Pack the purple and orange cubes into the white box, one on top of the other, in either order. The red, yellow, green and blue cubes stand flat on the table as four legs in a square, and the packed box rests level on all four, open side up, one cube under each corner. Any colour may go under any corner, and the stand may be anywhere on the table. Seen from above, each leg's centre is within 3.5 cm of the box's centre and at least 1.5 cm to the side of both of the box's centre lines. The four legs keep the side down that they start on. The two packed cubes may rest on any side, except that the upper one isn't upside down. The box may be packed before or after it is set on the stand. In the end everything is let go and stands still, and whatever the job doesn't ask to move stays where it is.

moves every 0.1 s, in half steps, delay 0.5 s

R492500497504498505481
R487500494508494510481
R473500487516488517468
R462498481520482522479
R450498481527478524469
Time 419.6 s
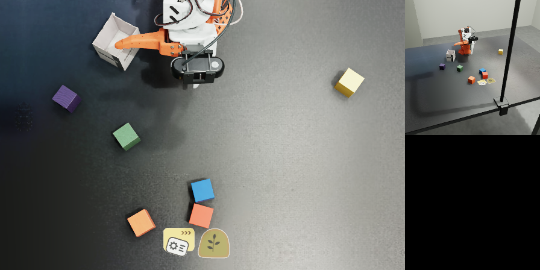C578 R492665306494583444599511505115

R441498481532472522478
R429500483535468518468
R419498487536466514478
R415498497535464507487
R414498506533462502500
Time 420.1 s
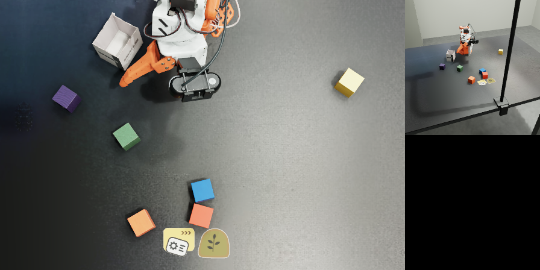C578 R484666303488590458594524523073

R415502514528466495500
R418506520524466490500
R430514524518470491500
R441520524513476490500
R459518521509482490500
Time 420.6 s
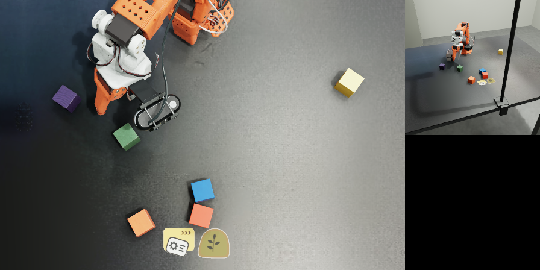C578 R464666300488598484576520562041

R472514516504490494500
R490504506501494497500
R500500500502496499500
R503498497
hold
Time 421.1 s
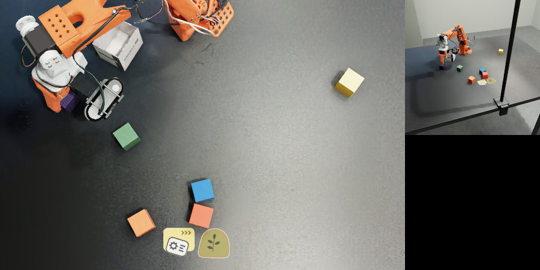C578 R447670305499600498558502582041

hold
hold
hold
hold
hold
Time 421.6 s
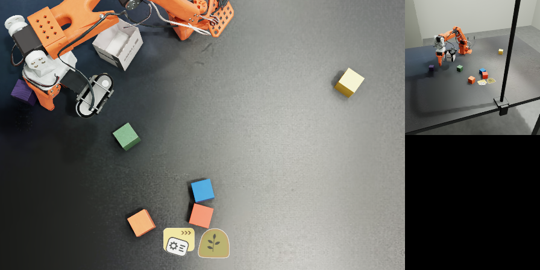C578 R446671306499600499556501583041

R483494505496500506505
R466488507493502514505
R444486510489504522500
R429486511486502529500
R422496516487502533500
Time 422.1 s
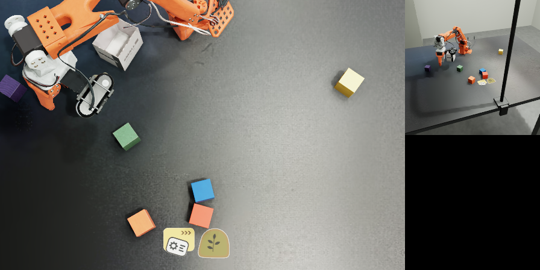C578 R446671306500600499556501583041

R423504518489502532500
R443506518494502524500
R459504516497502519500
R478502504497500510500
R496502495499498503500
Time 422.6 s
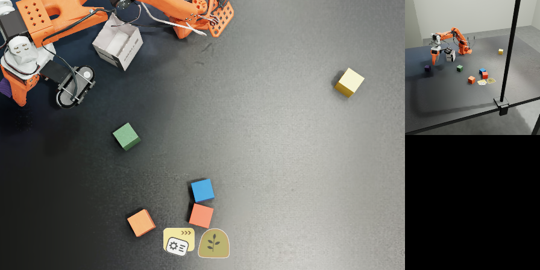C578 R432668307480597490553519583045

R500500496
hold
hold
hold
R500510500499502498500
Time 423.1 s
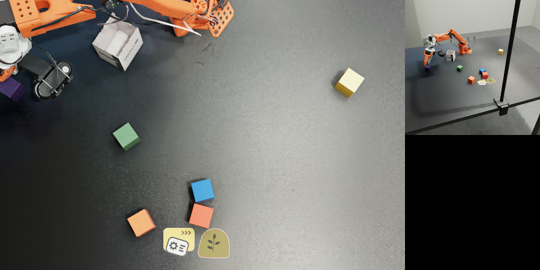C578 R423669310467594487550529582045

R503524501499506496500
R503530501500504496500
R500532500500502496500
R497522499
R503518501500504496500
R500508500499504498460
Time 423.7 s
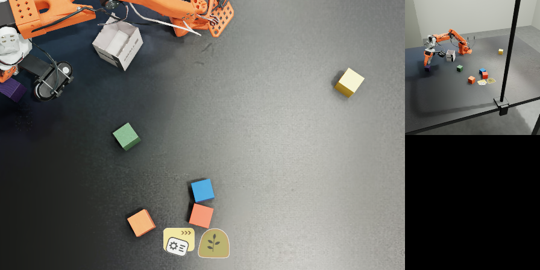C578 R423672310469594487550528582045

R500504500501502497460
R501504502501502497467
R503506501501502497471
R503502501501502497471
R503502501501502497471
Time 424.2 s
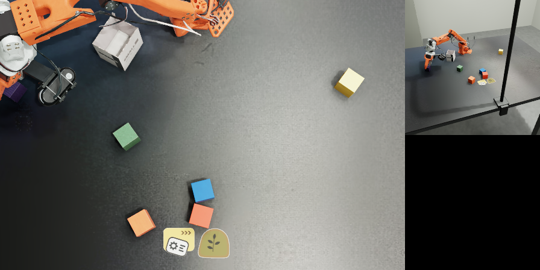C578 R423676309469594487551528581034

hold
R503504501
R503504501
R503504501
R503504501
R503504501
R503504501
R500492500
R500480500500500500490
R508460503
R517442506498502505490
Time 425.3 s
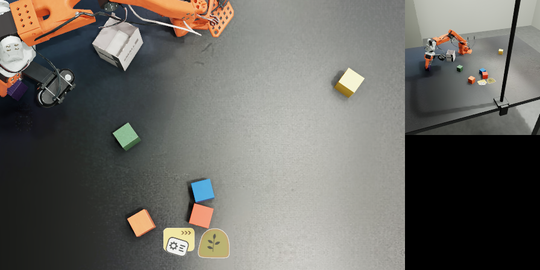C578 R422676309469594487552528581030

R533432513496504506490
R549436521497506503490
R563444524497506503490
R573456527496504501490
R579476531498506501490
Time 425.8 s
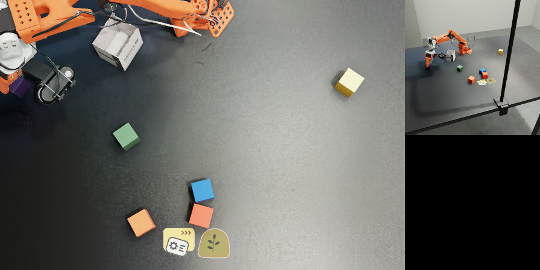C578 R425670310470595488552527581030

R582488532498506501490
R579496531498506501490
R575498531496506501490
R567500527
R558498522498504501490
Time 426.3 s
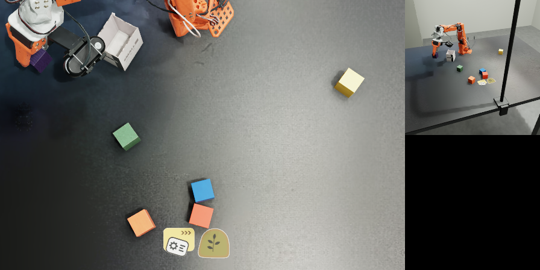C578 R442658317470595488557528577030

R538502515
R525506509497502503490
R513506506
R503506501
hold
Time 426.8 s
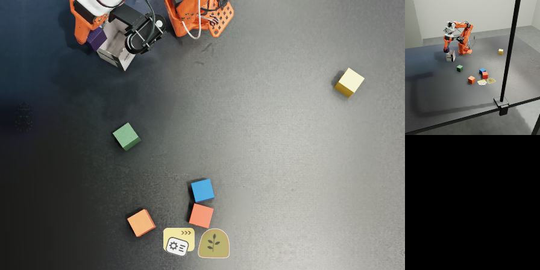C578 R461657325471595488561528574030

hold
hold
R497496499
hold
hold
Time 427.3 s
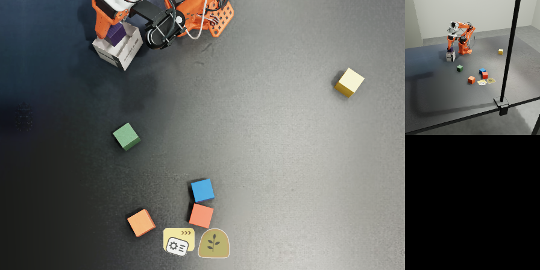C578 R465659326472595488562527574030

hold
R497508499501498502490
R497516499503494501490
R500526500504494499490
R500530500
R500524500
R500516500
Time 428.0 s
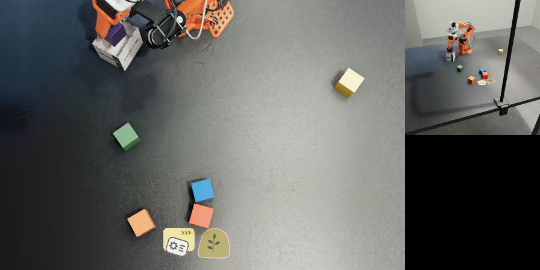C578 R464660326470595488562529573030

R500506500501498502514
R500502500501498502505
hold
hold
hold
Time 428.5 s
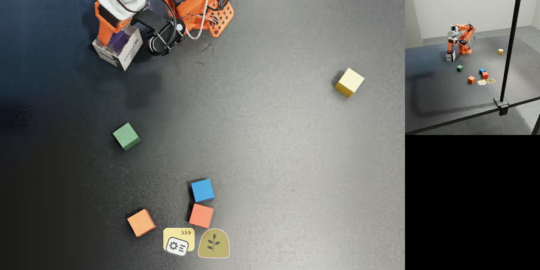C578 R464666326471595488561528574030

hold
hold
R503492501499500498500
R503486501501502497500
R499478496499502498505
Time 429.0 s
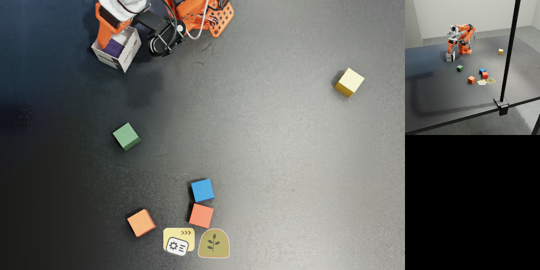C578 R464666326471595488560528575034

R500474494497504499505
R492486480494506496510
R484494465491508495507
R478498444489508494500
R474498429485510495500
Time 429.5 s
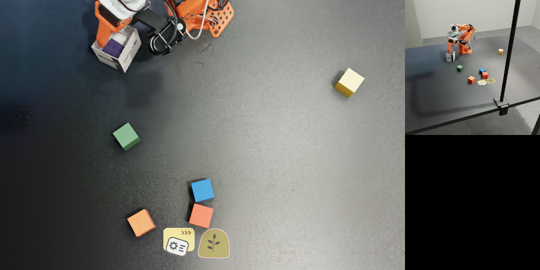C578 R464663326470594487560529575035

R482500412483510494500
R488500399480512493500
R501500388480512488500
R511500382480514487500
R527502377479512485500
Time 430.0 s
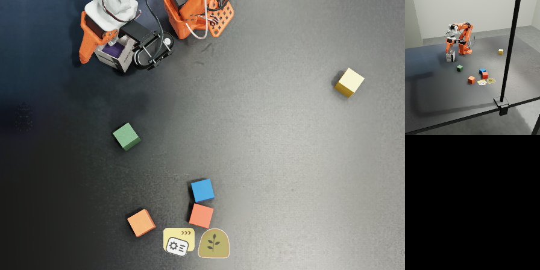C578 R460661315473595482567532567045

R539504377481512484500
R552516387483510483500
R560526397486510482500
R560532414489508483500
R559532427491506484500
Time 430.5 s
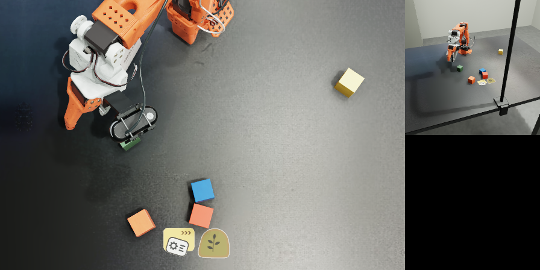C578 R461662286479592467579536550045

R545526450496506489500
R531518470497502493500
R511510489499504496500
R499506498
R498504501
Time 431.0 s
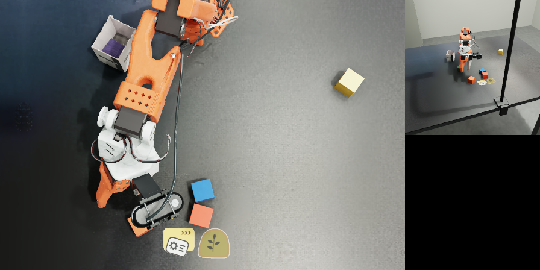C578 R474667261488589456588529536045

R499504503
R500504500
hold
R501504502
R501504502
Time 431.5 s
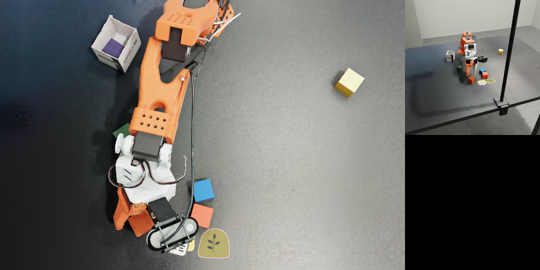C578 R478669257490588454590528534045

hold
R501504502
hold
R501504502
R501504502
R501504502
hold
R500514500
R499524498504500499500
R499532498
R499532496502500499500
R499522498
R500514500
R500506500500498500460
R500504500500498500460
R499504503502500499468
R501504502502500499469
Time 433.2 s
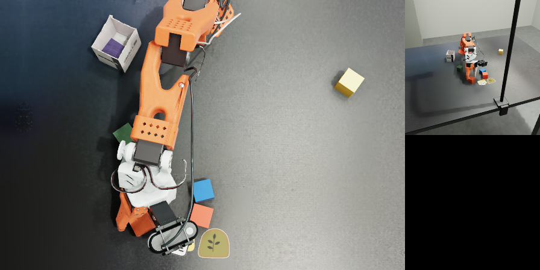C578 R478676257491590457590526535045

R501502502502498499469
R503502501502498499469
hold
hold
hold
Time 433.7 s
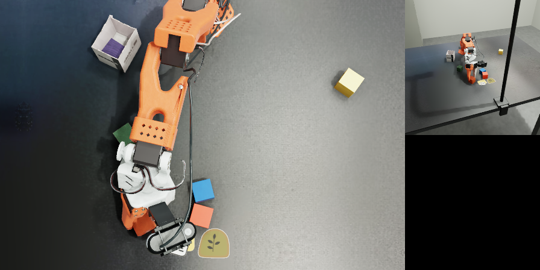C578 R477676256490589456590527534032

hold
R501490502
R500480500500500500490
R483460511496510500490
R465442525496518500490
R447430551493528499490
R436430571493538499490
R438442593494544496490
R440454608497548497490
R449474621497552497490
R460488628496556495490
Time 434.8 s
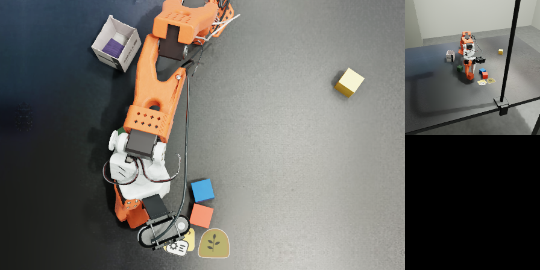C578 R472667262488590458593525526032

R479498627496556495490
R490496622495556498490
R506498612495550498490
R517498601495550498490
R524500581495542498490
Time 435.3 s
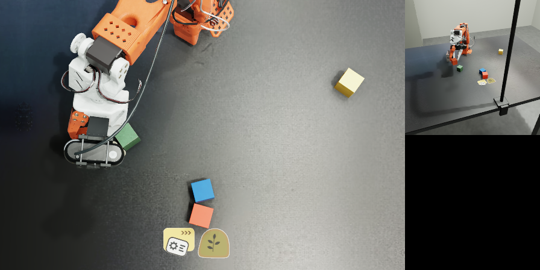C578 R459657291474590465596521483032

R525498568496536500490
R518502546498526501490
R514506529496518501490
R508508514498510501490
R503506503498502501490
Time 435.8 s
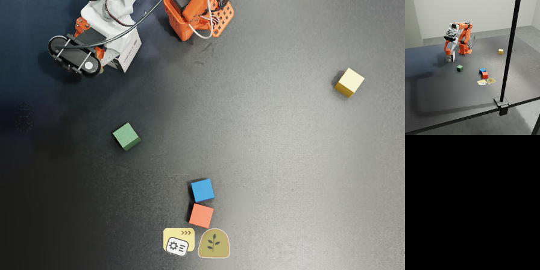C578 R460657318462589475580518442032

hold
hold
hold
hold
hold
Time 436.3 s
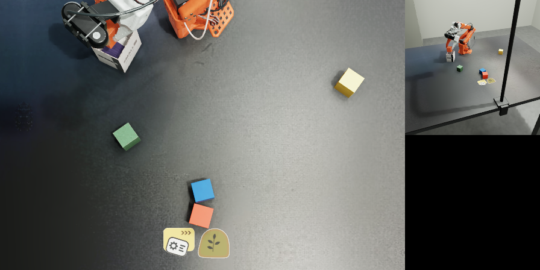C578 R464658325461590480572516432032

hold
R497506499501498502490
R497514499
R497522499501496502490
R497526499
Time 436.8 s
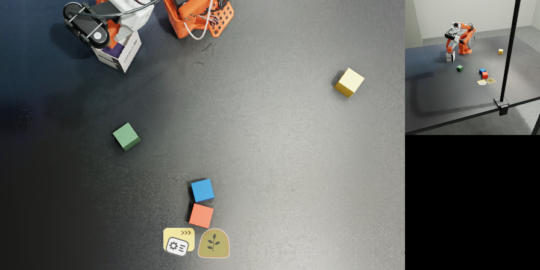C578 R464658325460590480572516432032

R500522500
R500514500
R498506501501498502514
R498500501501498502506
hold
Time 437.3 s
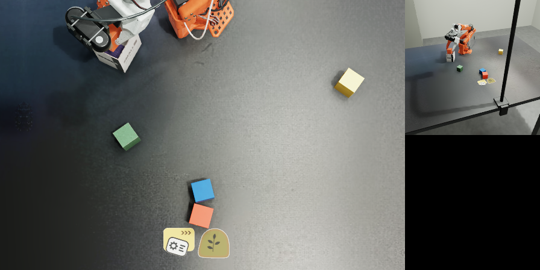C578 R464663325460590480572516432032

hold
hold
hold
R500492500
R503486501
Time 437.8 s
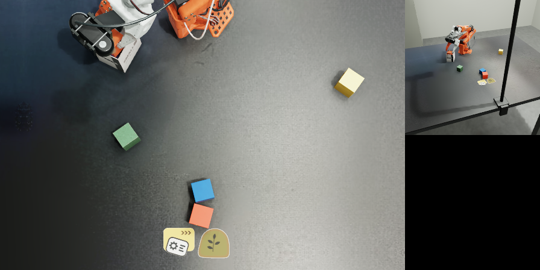C578 R464665325461590480572517433038

R501480493499500496504
R501478487499498492500
R499490475500500483500
R498500462499504477500
R496502446500506472500
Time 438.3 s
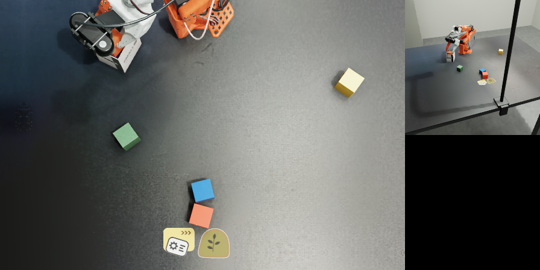C578 R464663325459589479572517433037

R498500434502506471500
R503506426506506472500
R509510421510508472500
R520520421515508473500
R525530421517508478500
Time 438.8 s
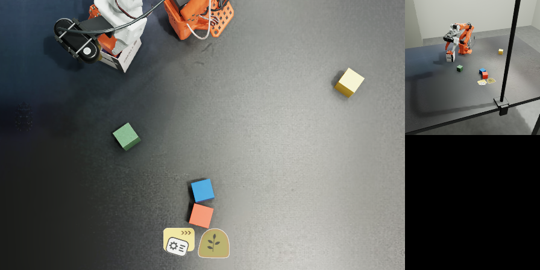C578 R463661317472594480571506429041

R529536432517508483500
R530536441516508487500
R527528459513504490500
R519522473510500494500
R508510488506502498500
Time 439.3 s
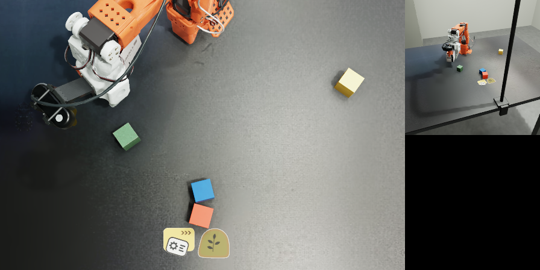C578 R465665297493599490563496423041

R504506499
hold
hold
hold
hold
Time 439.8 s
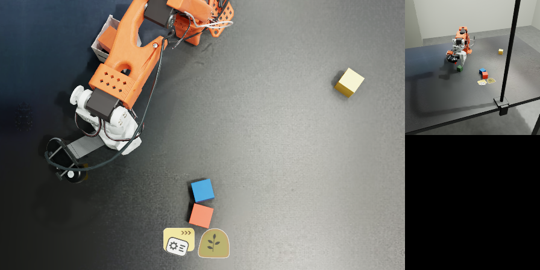C578 R469671288500600499559499419041

R502508499500502500500
R501514497
R499518498
R500520500498498501500
R503516501
R503510501
R499502498498500501460
R500500500500500500460
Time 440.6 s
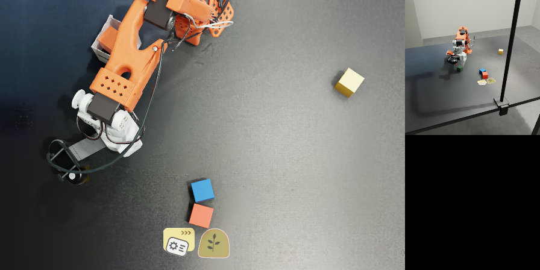C578 R469672287500600499558499419041

R500498500500498500472
R502500499500498500474
R502500499500500500474
R502500499500500500474
R502490499
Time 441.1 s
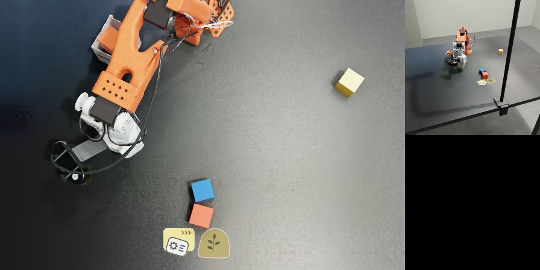C578 R469675288500600499558499419027

R502480499
R518466486496496501490
R533456476493494503490
R558462462487492505490
R573472456483492505490
R591484459486488501490
R597492463488490498490
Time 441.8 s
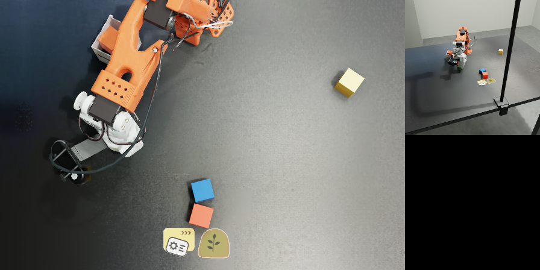C578 R471672288500600500558500419027

R597496472490490497490
R593500480494490496490
R571502489497492497490
R550506495499492498490
R525520497506496500490
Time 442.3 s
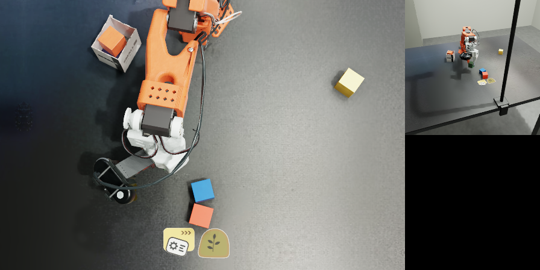C578 R491666278499599489563492423027

R508530499512498502490
R503534501512500502490
R503532501512500502490
R501528502512500502490
R502520499507500501490
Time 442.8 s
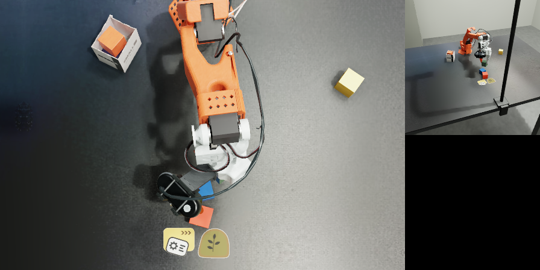C578 R506668275502599487568489427027

R499508498502500499514
R495502498500502500507
R495500498
hold
hold
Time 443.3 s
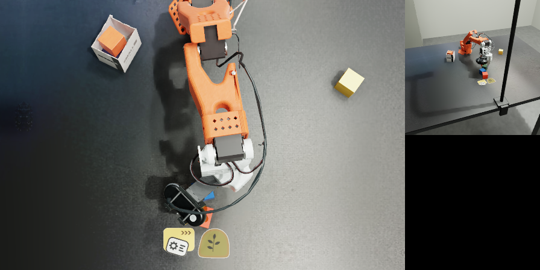C578 R506675275501600497567497426027

hold
R501492497496500500500
R501484497494498500500
R515472500491486499507
R532464505488474498507
R555474513491458499505
R568488520496444501500
R583496530499432503500
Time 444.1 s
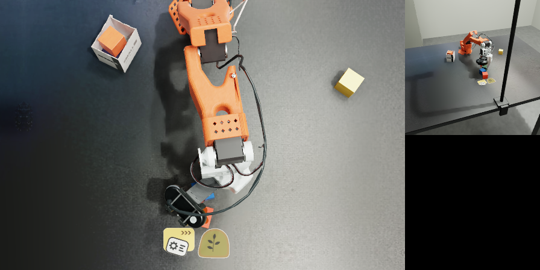C578 R506675275501600495567496426033

R592498537499426503500
R597500550500418504500
R598500558497414503500
R594498568497414503500
R586498576497414503500
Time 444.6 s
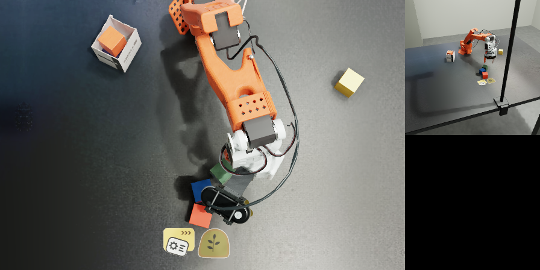C578 R520669278504599490590492458040

R575498580497418503500
R567498581497422503500
R551500574496434501500
R540500568498442501500
R524504549500458504500
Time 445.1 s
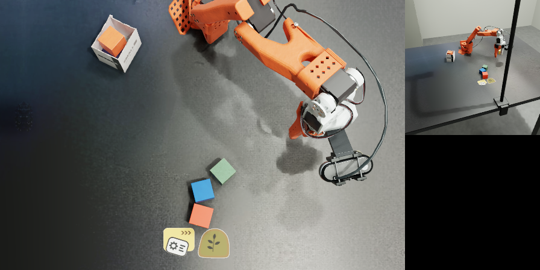C578 R545669294508599493594495534040

R516506535499472503500
R507508512501488502500
R500510500502498506500
R497508497
hold
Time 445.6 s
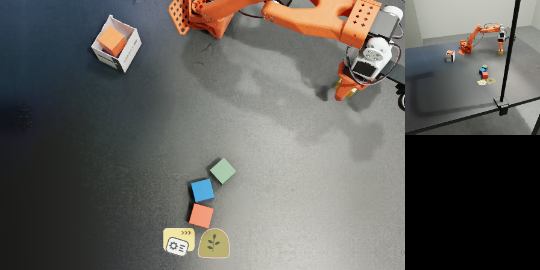C578 R557669311509599495561498579040

hold
hold
R500508500
R500514500501502504500
R501520502502502506500
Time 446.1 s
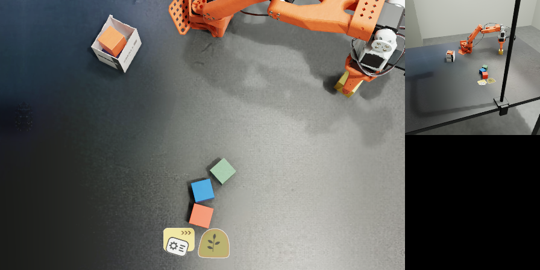C578 R558671313508600496557498582040

R500522500
R502514499501502502500
R500510500
R501506502501500502460
R500500500500500500460
R500500500500500500473
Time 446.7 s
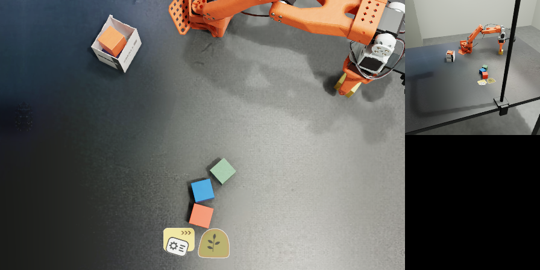C578 R558674313505600498557499582040

R502500499500500500473
R502500499500500500473
hold
hold
R500490500499500498490
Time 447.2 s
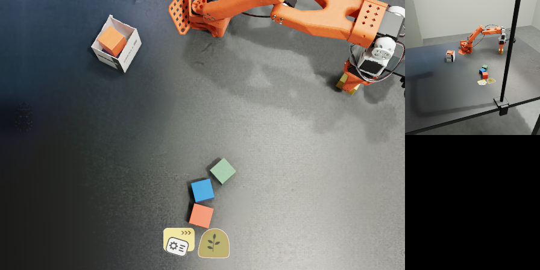C578 R558675313504600498557499582028

R500482500498498494490
R494468485496500489490
R486456469492502486490
R465464449492504490490
R451472438493506494490
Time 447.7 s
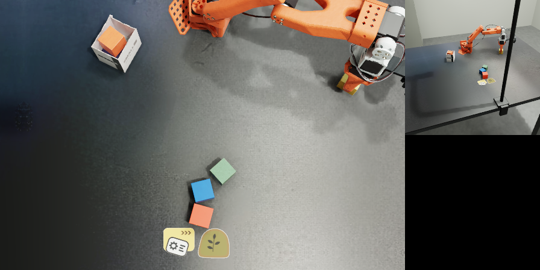C578 R558675313503600498557500582028

R433484430496510500490
R421494426498510505490
R405498430501510508490
R397498436500512506490
R389498449502514506490
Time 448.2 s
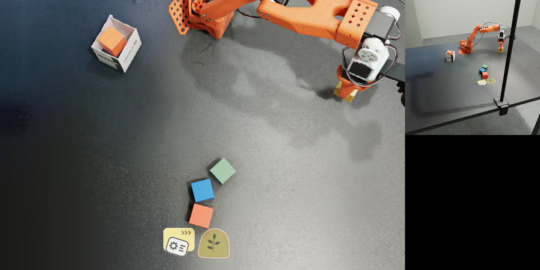C578 R552667304510599493558499581028

R388498461502512506490
R393498474504512505490
R399498484503512503490
R414498495503508501490
R425498502501508502490
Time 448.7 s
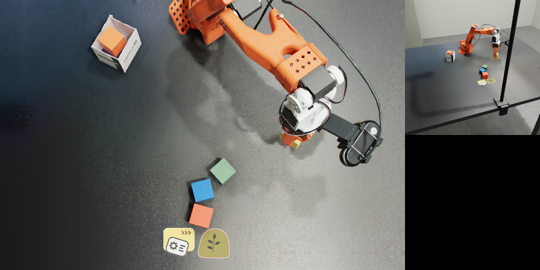C578 R527666287504600493565503576028

R450504505503506501490
R469508504504504500490
R486518503
R494528500504502500490
R498534501
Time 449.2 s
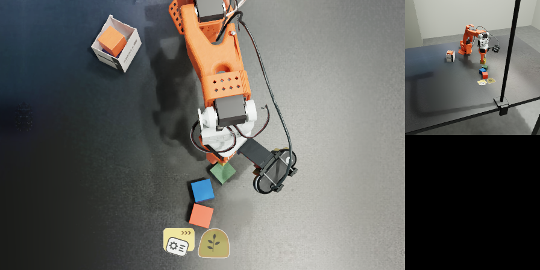C578 R503666283501600496570502571028

R498536501
R499528503
R498520501
R501512502500500500514
R503506503500498500507
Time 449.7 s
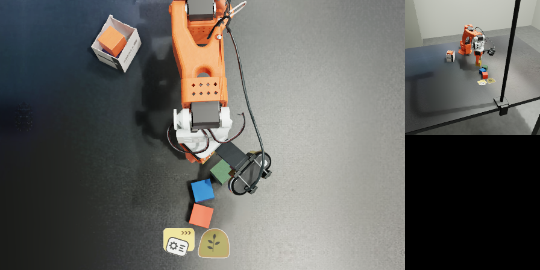C578 R499671283500600499571500570028

hold
hold
hold
hold
hold
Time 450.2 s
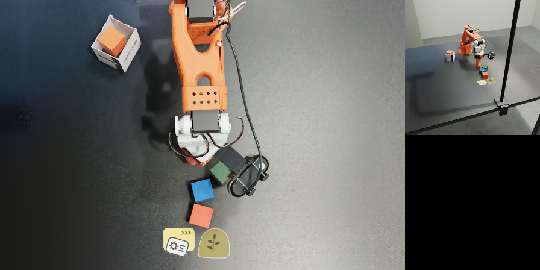C578 R499675284500600501571499570035

hold
hold
R500490500
R500482500
R501472491494512500507
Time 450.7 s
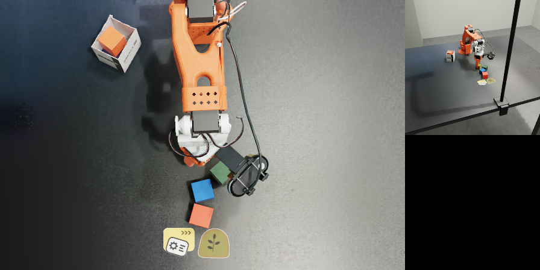C578 R499676284500600501571499570035

R501464480488522498507
R500474468483540496505
R500486457481552495500
R501496448477560490500
R502500441473566487500
R504502440474564482500
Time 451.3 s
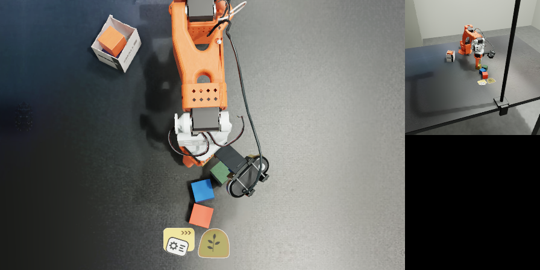C578 R499671282500600496576502565040

R502500441475564480500
R503502447477556479500
R503508454479548480500
R502510467485534484500
R502508478491522488500
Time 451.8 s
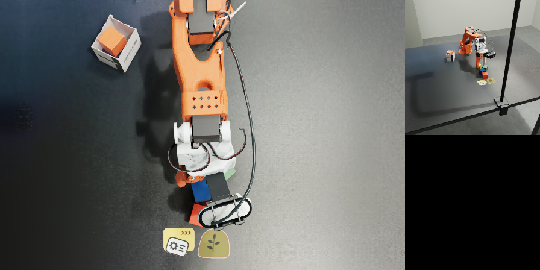C578 R500669268502596474599502513041

R502504488495512493500
R500502496
hold
hold
hold
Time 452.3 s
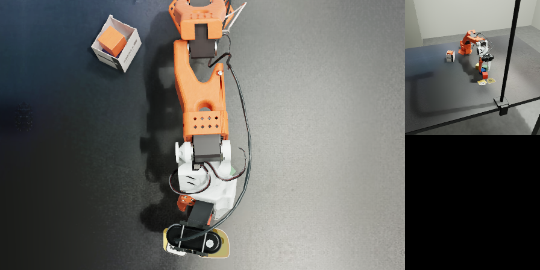C578 R500670258503590457595485474041

R501512502504500500500
R501520502507498501500
R499524503507498501500
R498524501507498501500
R501520502
R501512502
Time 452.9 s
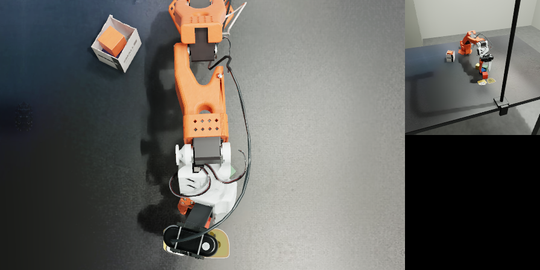C578 R500671258503590457595484473041

R500502500500500500460
R500500500502500499460
R500500500502500499472
R500498500500498500472
R501500502500498500472
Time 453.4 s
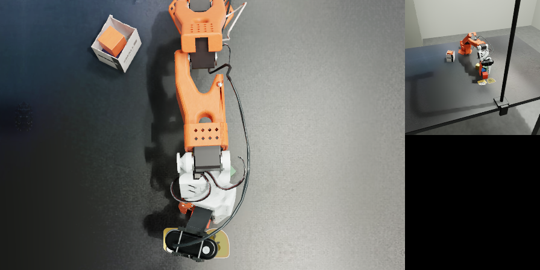C578 R500676258502592461595486472041

hold
hold
hold
hold
R500490500
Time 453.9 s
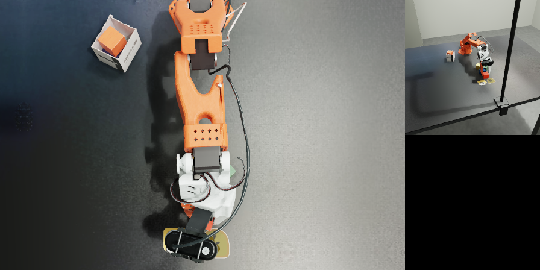C578 R500676258502592461595486472029

R499480498496502500490
R501468497491502499490
R499458498488502498490
R500464500493502499490
R500470504496502500490
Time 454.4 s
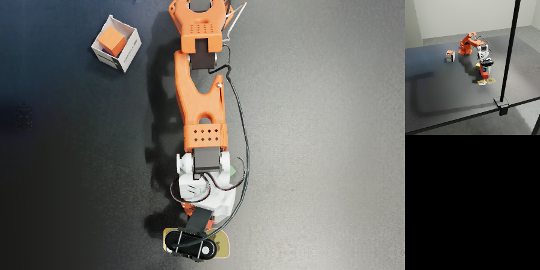C578 R500676258502592462595486472029

R489482511502506499490
R478492521510512498490
R475502536512514497490
R475498540506514498490
R476498542501516497490
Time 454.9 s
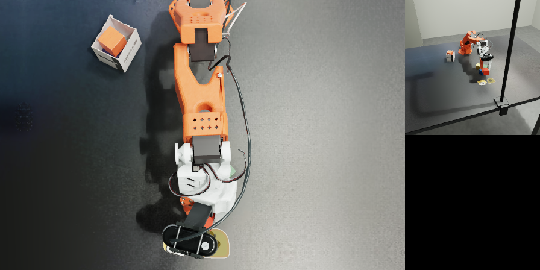C578 R500667257503589455595484473029

R475500545501518497490
R478500543501516497490
R483502539501514497490
R488506529499510498490
R490508519497508499490
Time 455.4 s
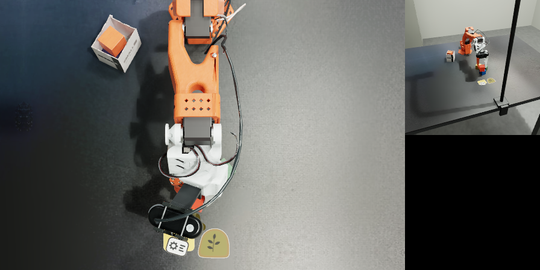C578 R496666266500592461591484463029

R494518511
R495526504
R496530501
R496532500
R496528501
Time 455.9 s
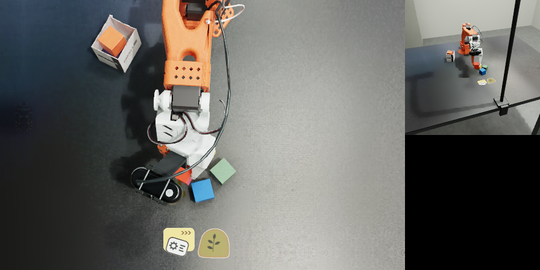C578 R492667275498592461587482454029

R499522503
R501512502502500499514
R504508500502500499507
R504504500
R503504501
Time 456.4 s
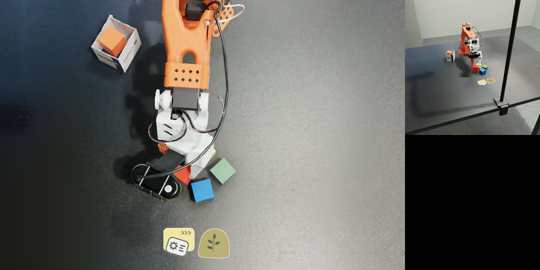C578 R492673275498591459587482454029

hold
R501504502
R498504501
hold
R501504502
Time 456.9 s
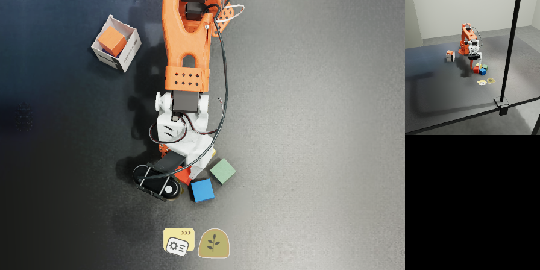C578 R492674275498591459587481454036

R501504502
hold
R500492500
R502482499
R485466510501498504506
R467450520503500507506
R444444537504500511511
R431446553506500515508
R428460574511502513512
R429472586514502514509
R440486597517502510512
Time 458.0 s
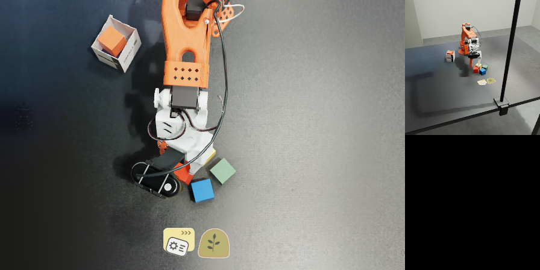C578 R489669278496593462587484453040

R453498605521500509508
R470502602519500505505
R485502598519502503500
R496504583515500500500
R504506569513500499500
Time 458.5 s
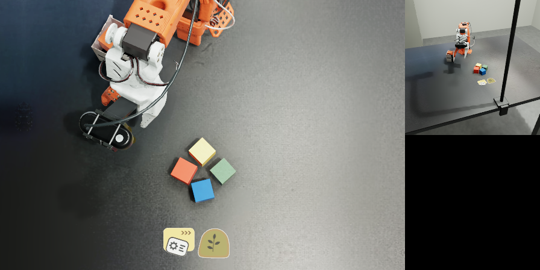C578 R471660297485595472589501454057

R508508546510500498500
R507508529506502498500
R506504515
R504500505502498499500
hold
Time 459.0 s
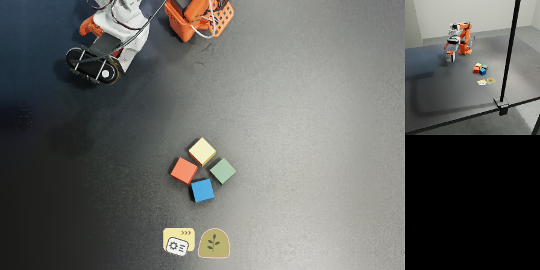C578 R467661320482597487589511457062

hold
hold
hold
hold
hold
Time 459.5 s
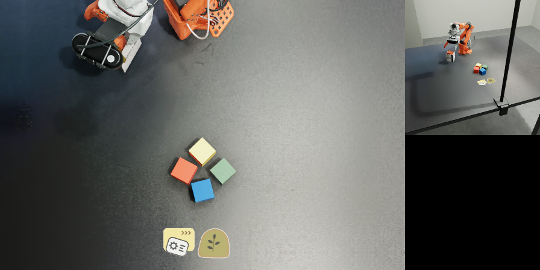C578 R468661324482598489589511457062

R500514500
R499528498
R497538497
R497542497
R497528499
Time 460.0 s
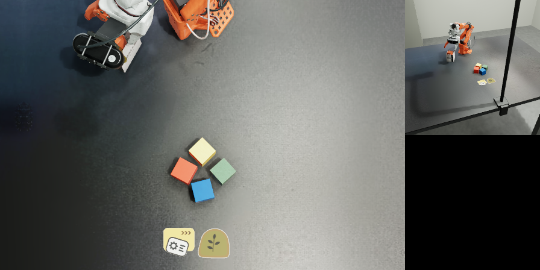C578 R468661324483598489590511457062

R497516499
R497506497499500503460
R500502500500500500460
R502496499501498497460
R504492499501498497460
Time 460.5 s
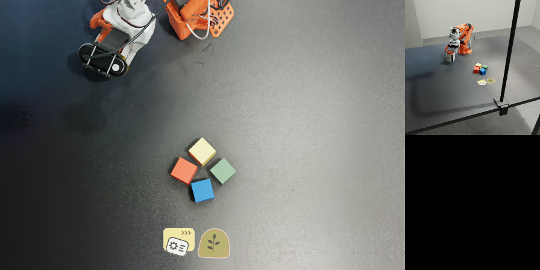C578 R468670324484598490590510457062

R502494499501498497460
R499496498500498500460
hold
hold
hold
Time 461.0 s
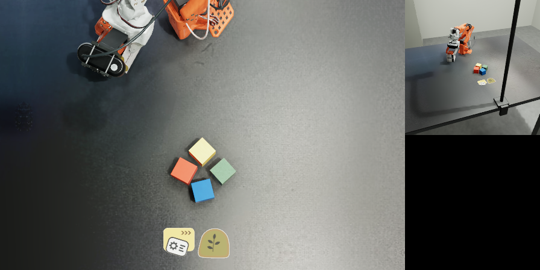C578 R468670324482598489589511456048

hold
R499490498
R500480500
R500466485500488500490
R499456470500478500490
R501458448500464500490
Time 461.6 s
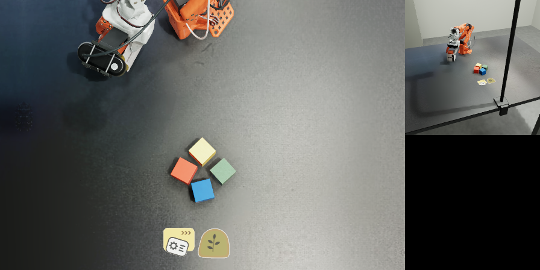C578 R467669324482598489589511456048

R503464432501454502490
R518480415501442502490
R529494405501436502490
R549500401501432502490
R564498397497432503490
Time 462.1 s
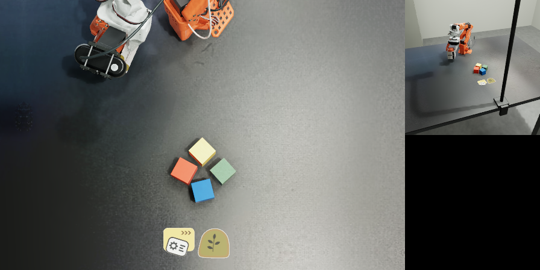C578 R468660318485598487595511470048

R581500405497432503490
R591500414497434503490
R590502434496444501490
R588504450498452501490
R565506468498466501490
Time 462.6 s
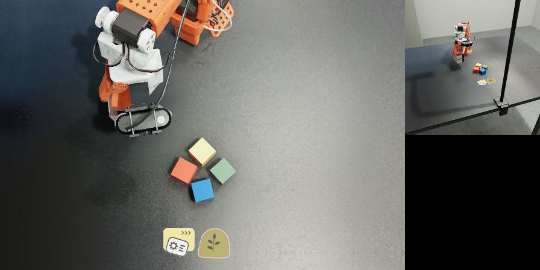C578 R478658294494598483595511528048

R545506482498478501490
R518504491498492501490
R502500495
R496500500
R497500499
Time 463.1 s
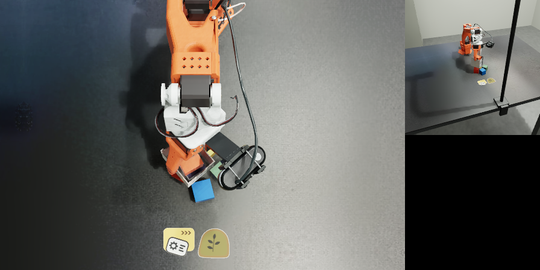C578 R499659278501598480571513569048

hold
hold
hold
R499502498499504498490
R499506498497504499490
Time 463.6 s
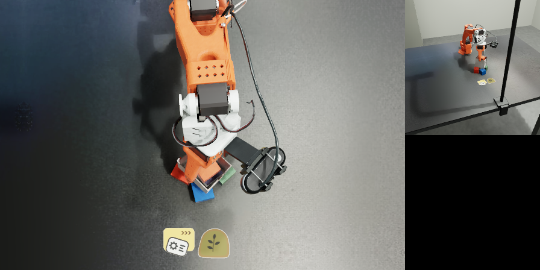C578 R502660277502598480568514572048

R499508498496502500490
R499508498496502500490
R501502497493502499490
R499502498
R499500498497502499514
R500498500497502499509
R500498500497502499507
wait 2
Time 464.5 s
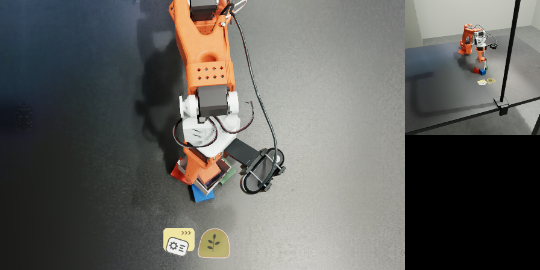C578 R502662277502597477568515572048

hold
R498490501
R501480502500498500500
R500464500494498500500
R499456498489498500500
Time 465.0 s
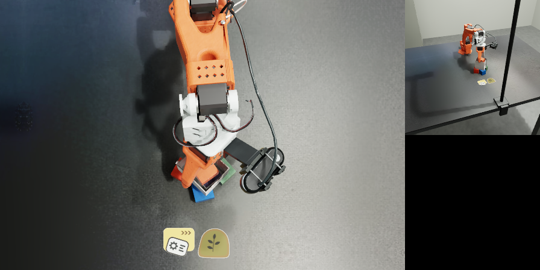C578 R502662277502597476568516571056

R499454509487498499506
R499454520483498500506
R497470529489498500500
R497488536
R497498531498498501500
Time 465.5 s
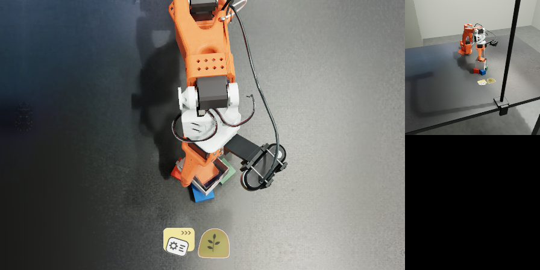C578 R502656277503596473569518570056

R497500525496500500500
R498502512
hold
hold
hold
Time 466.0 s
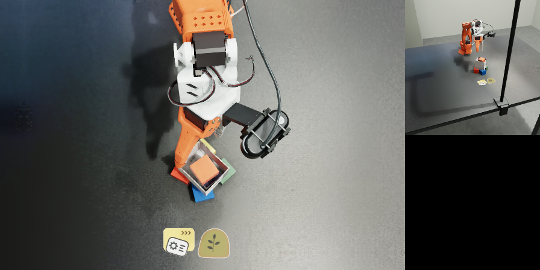C578 R501648283504593464568524569062

hold
hold
hold
hold
hold
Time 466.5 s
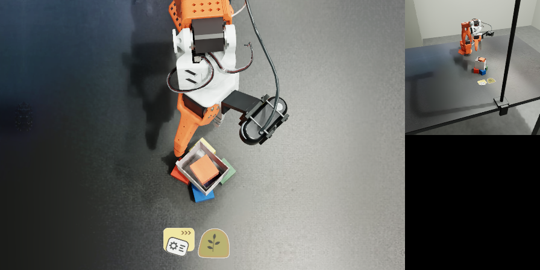C578 R501648285504593463568525569062

hold
hold
hold
hold
hold
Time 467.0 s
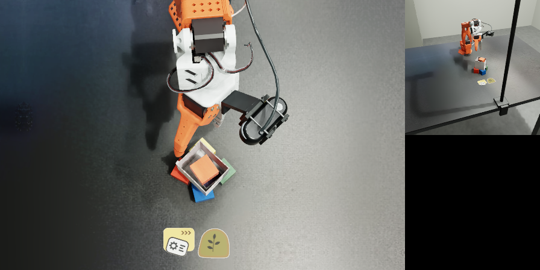C578 R501648285504593463568525569062

done
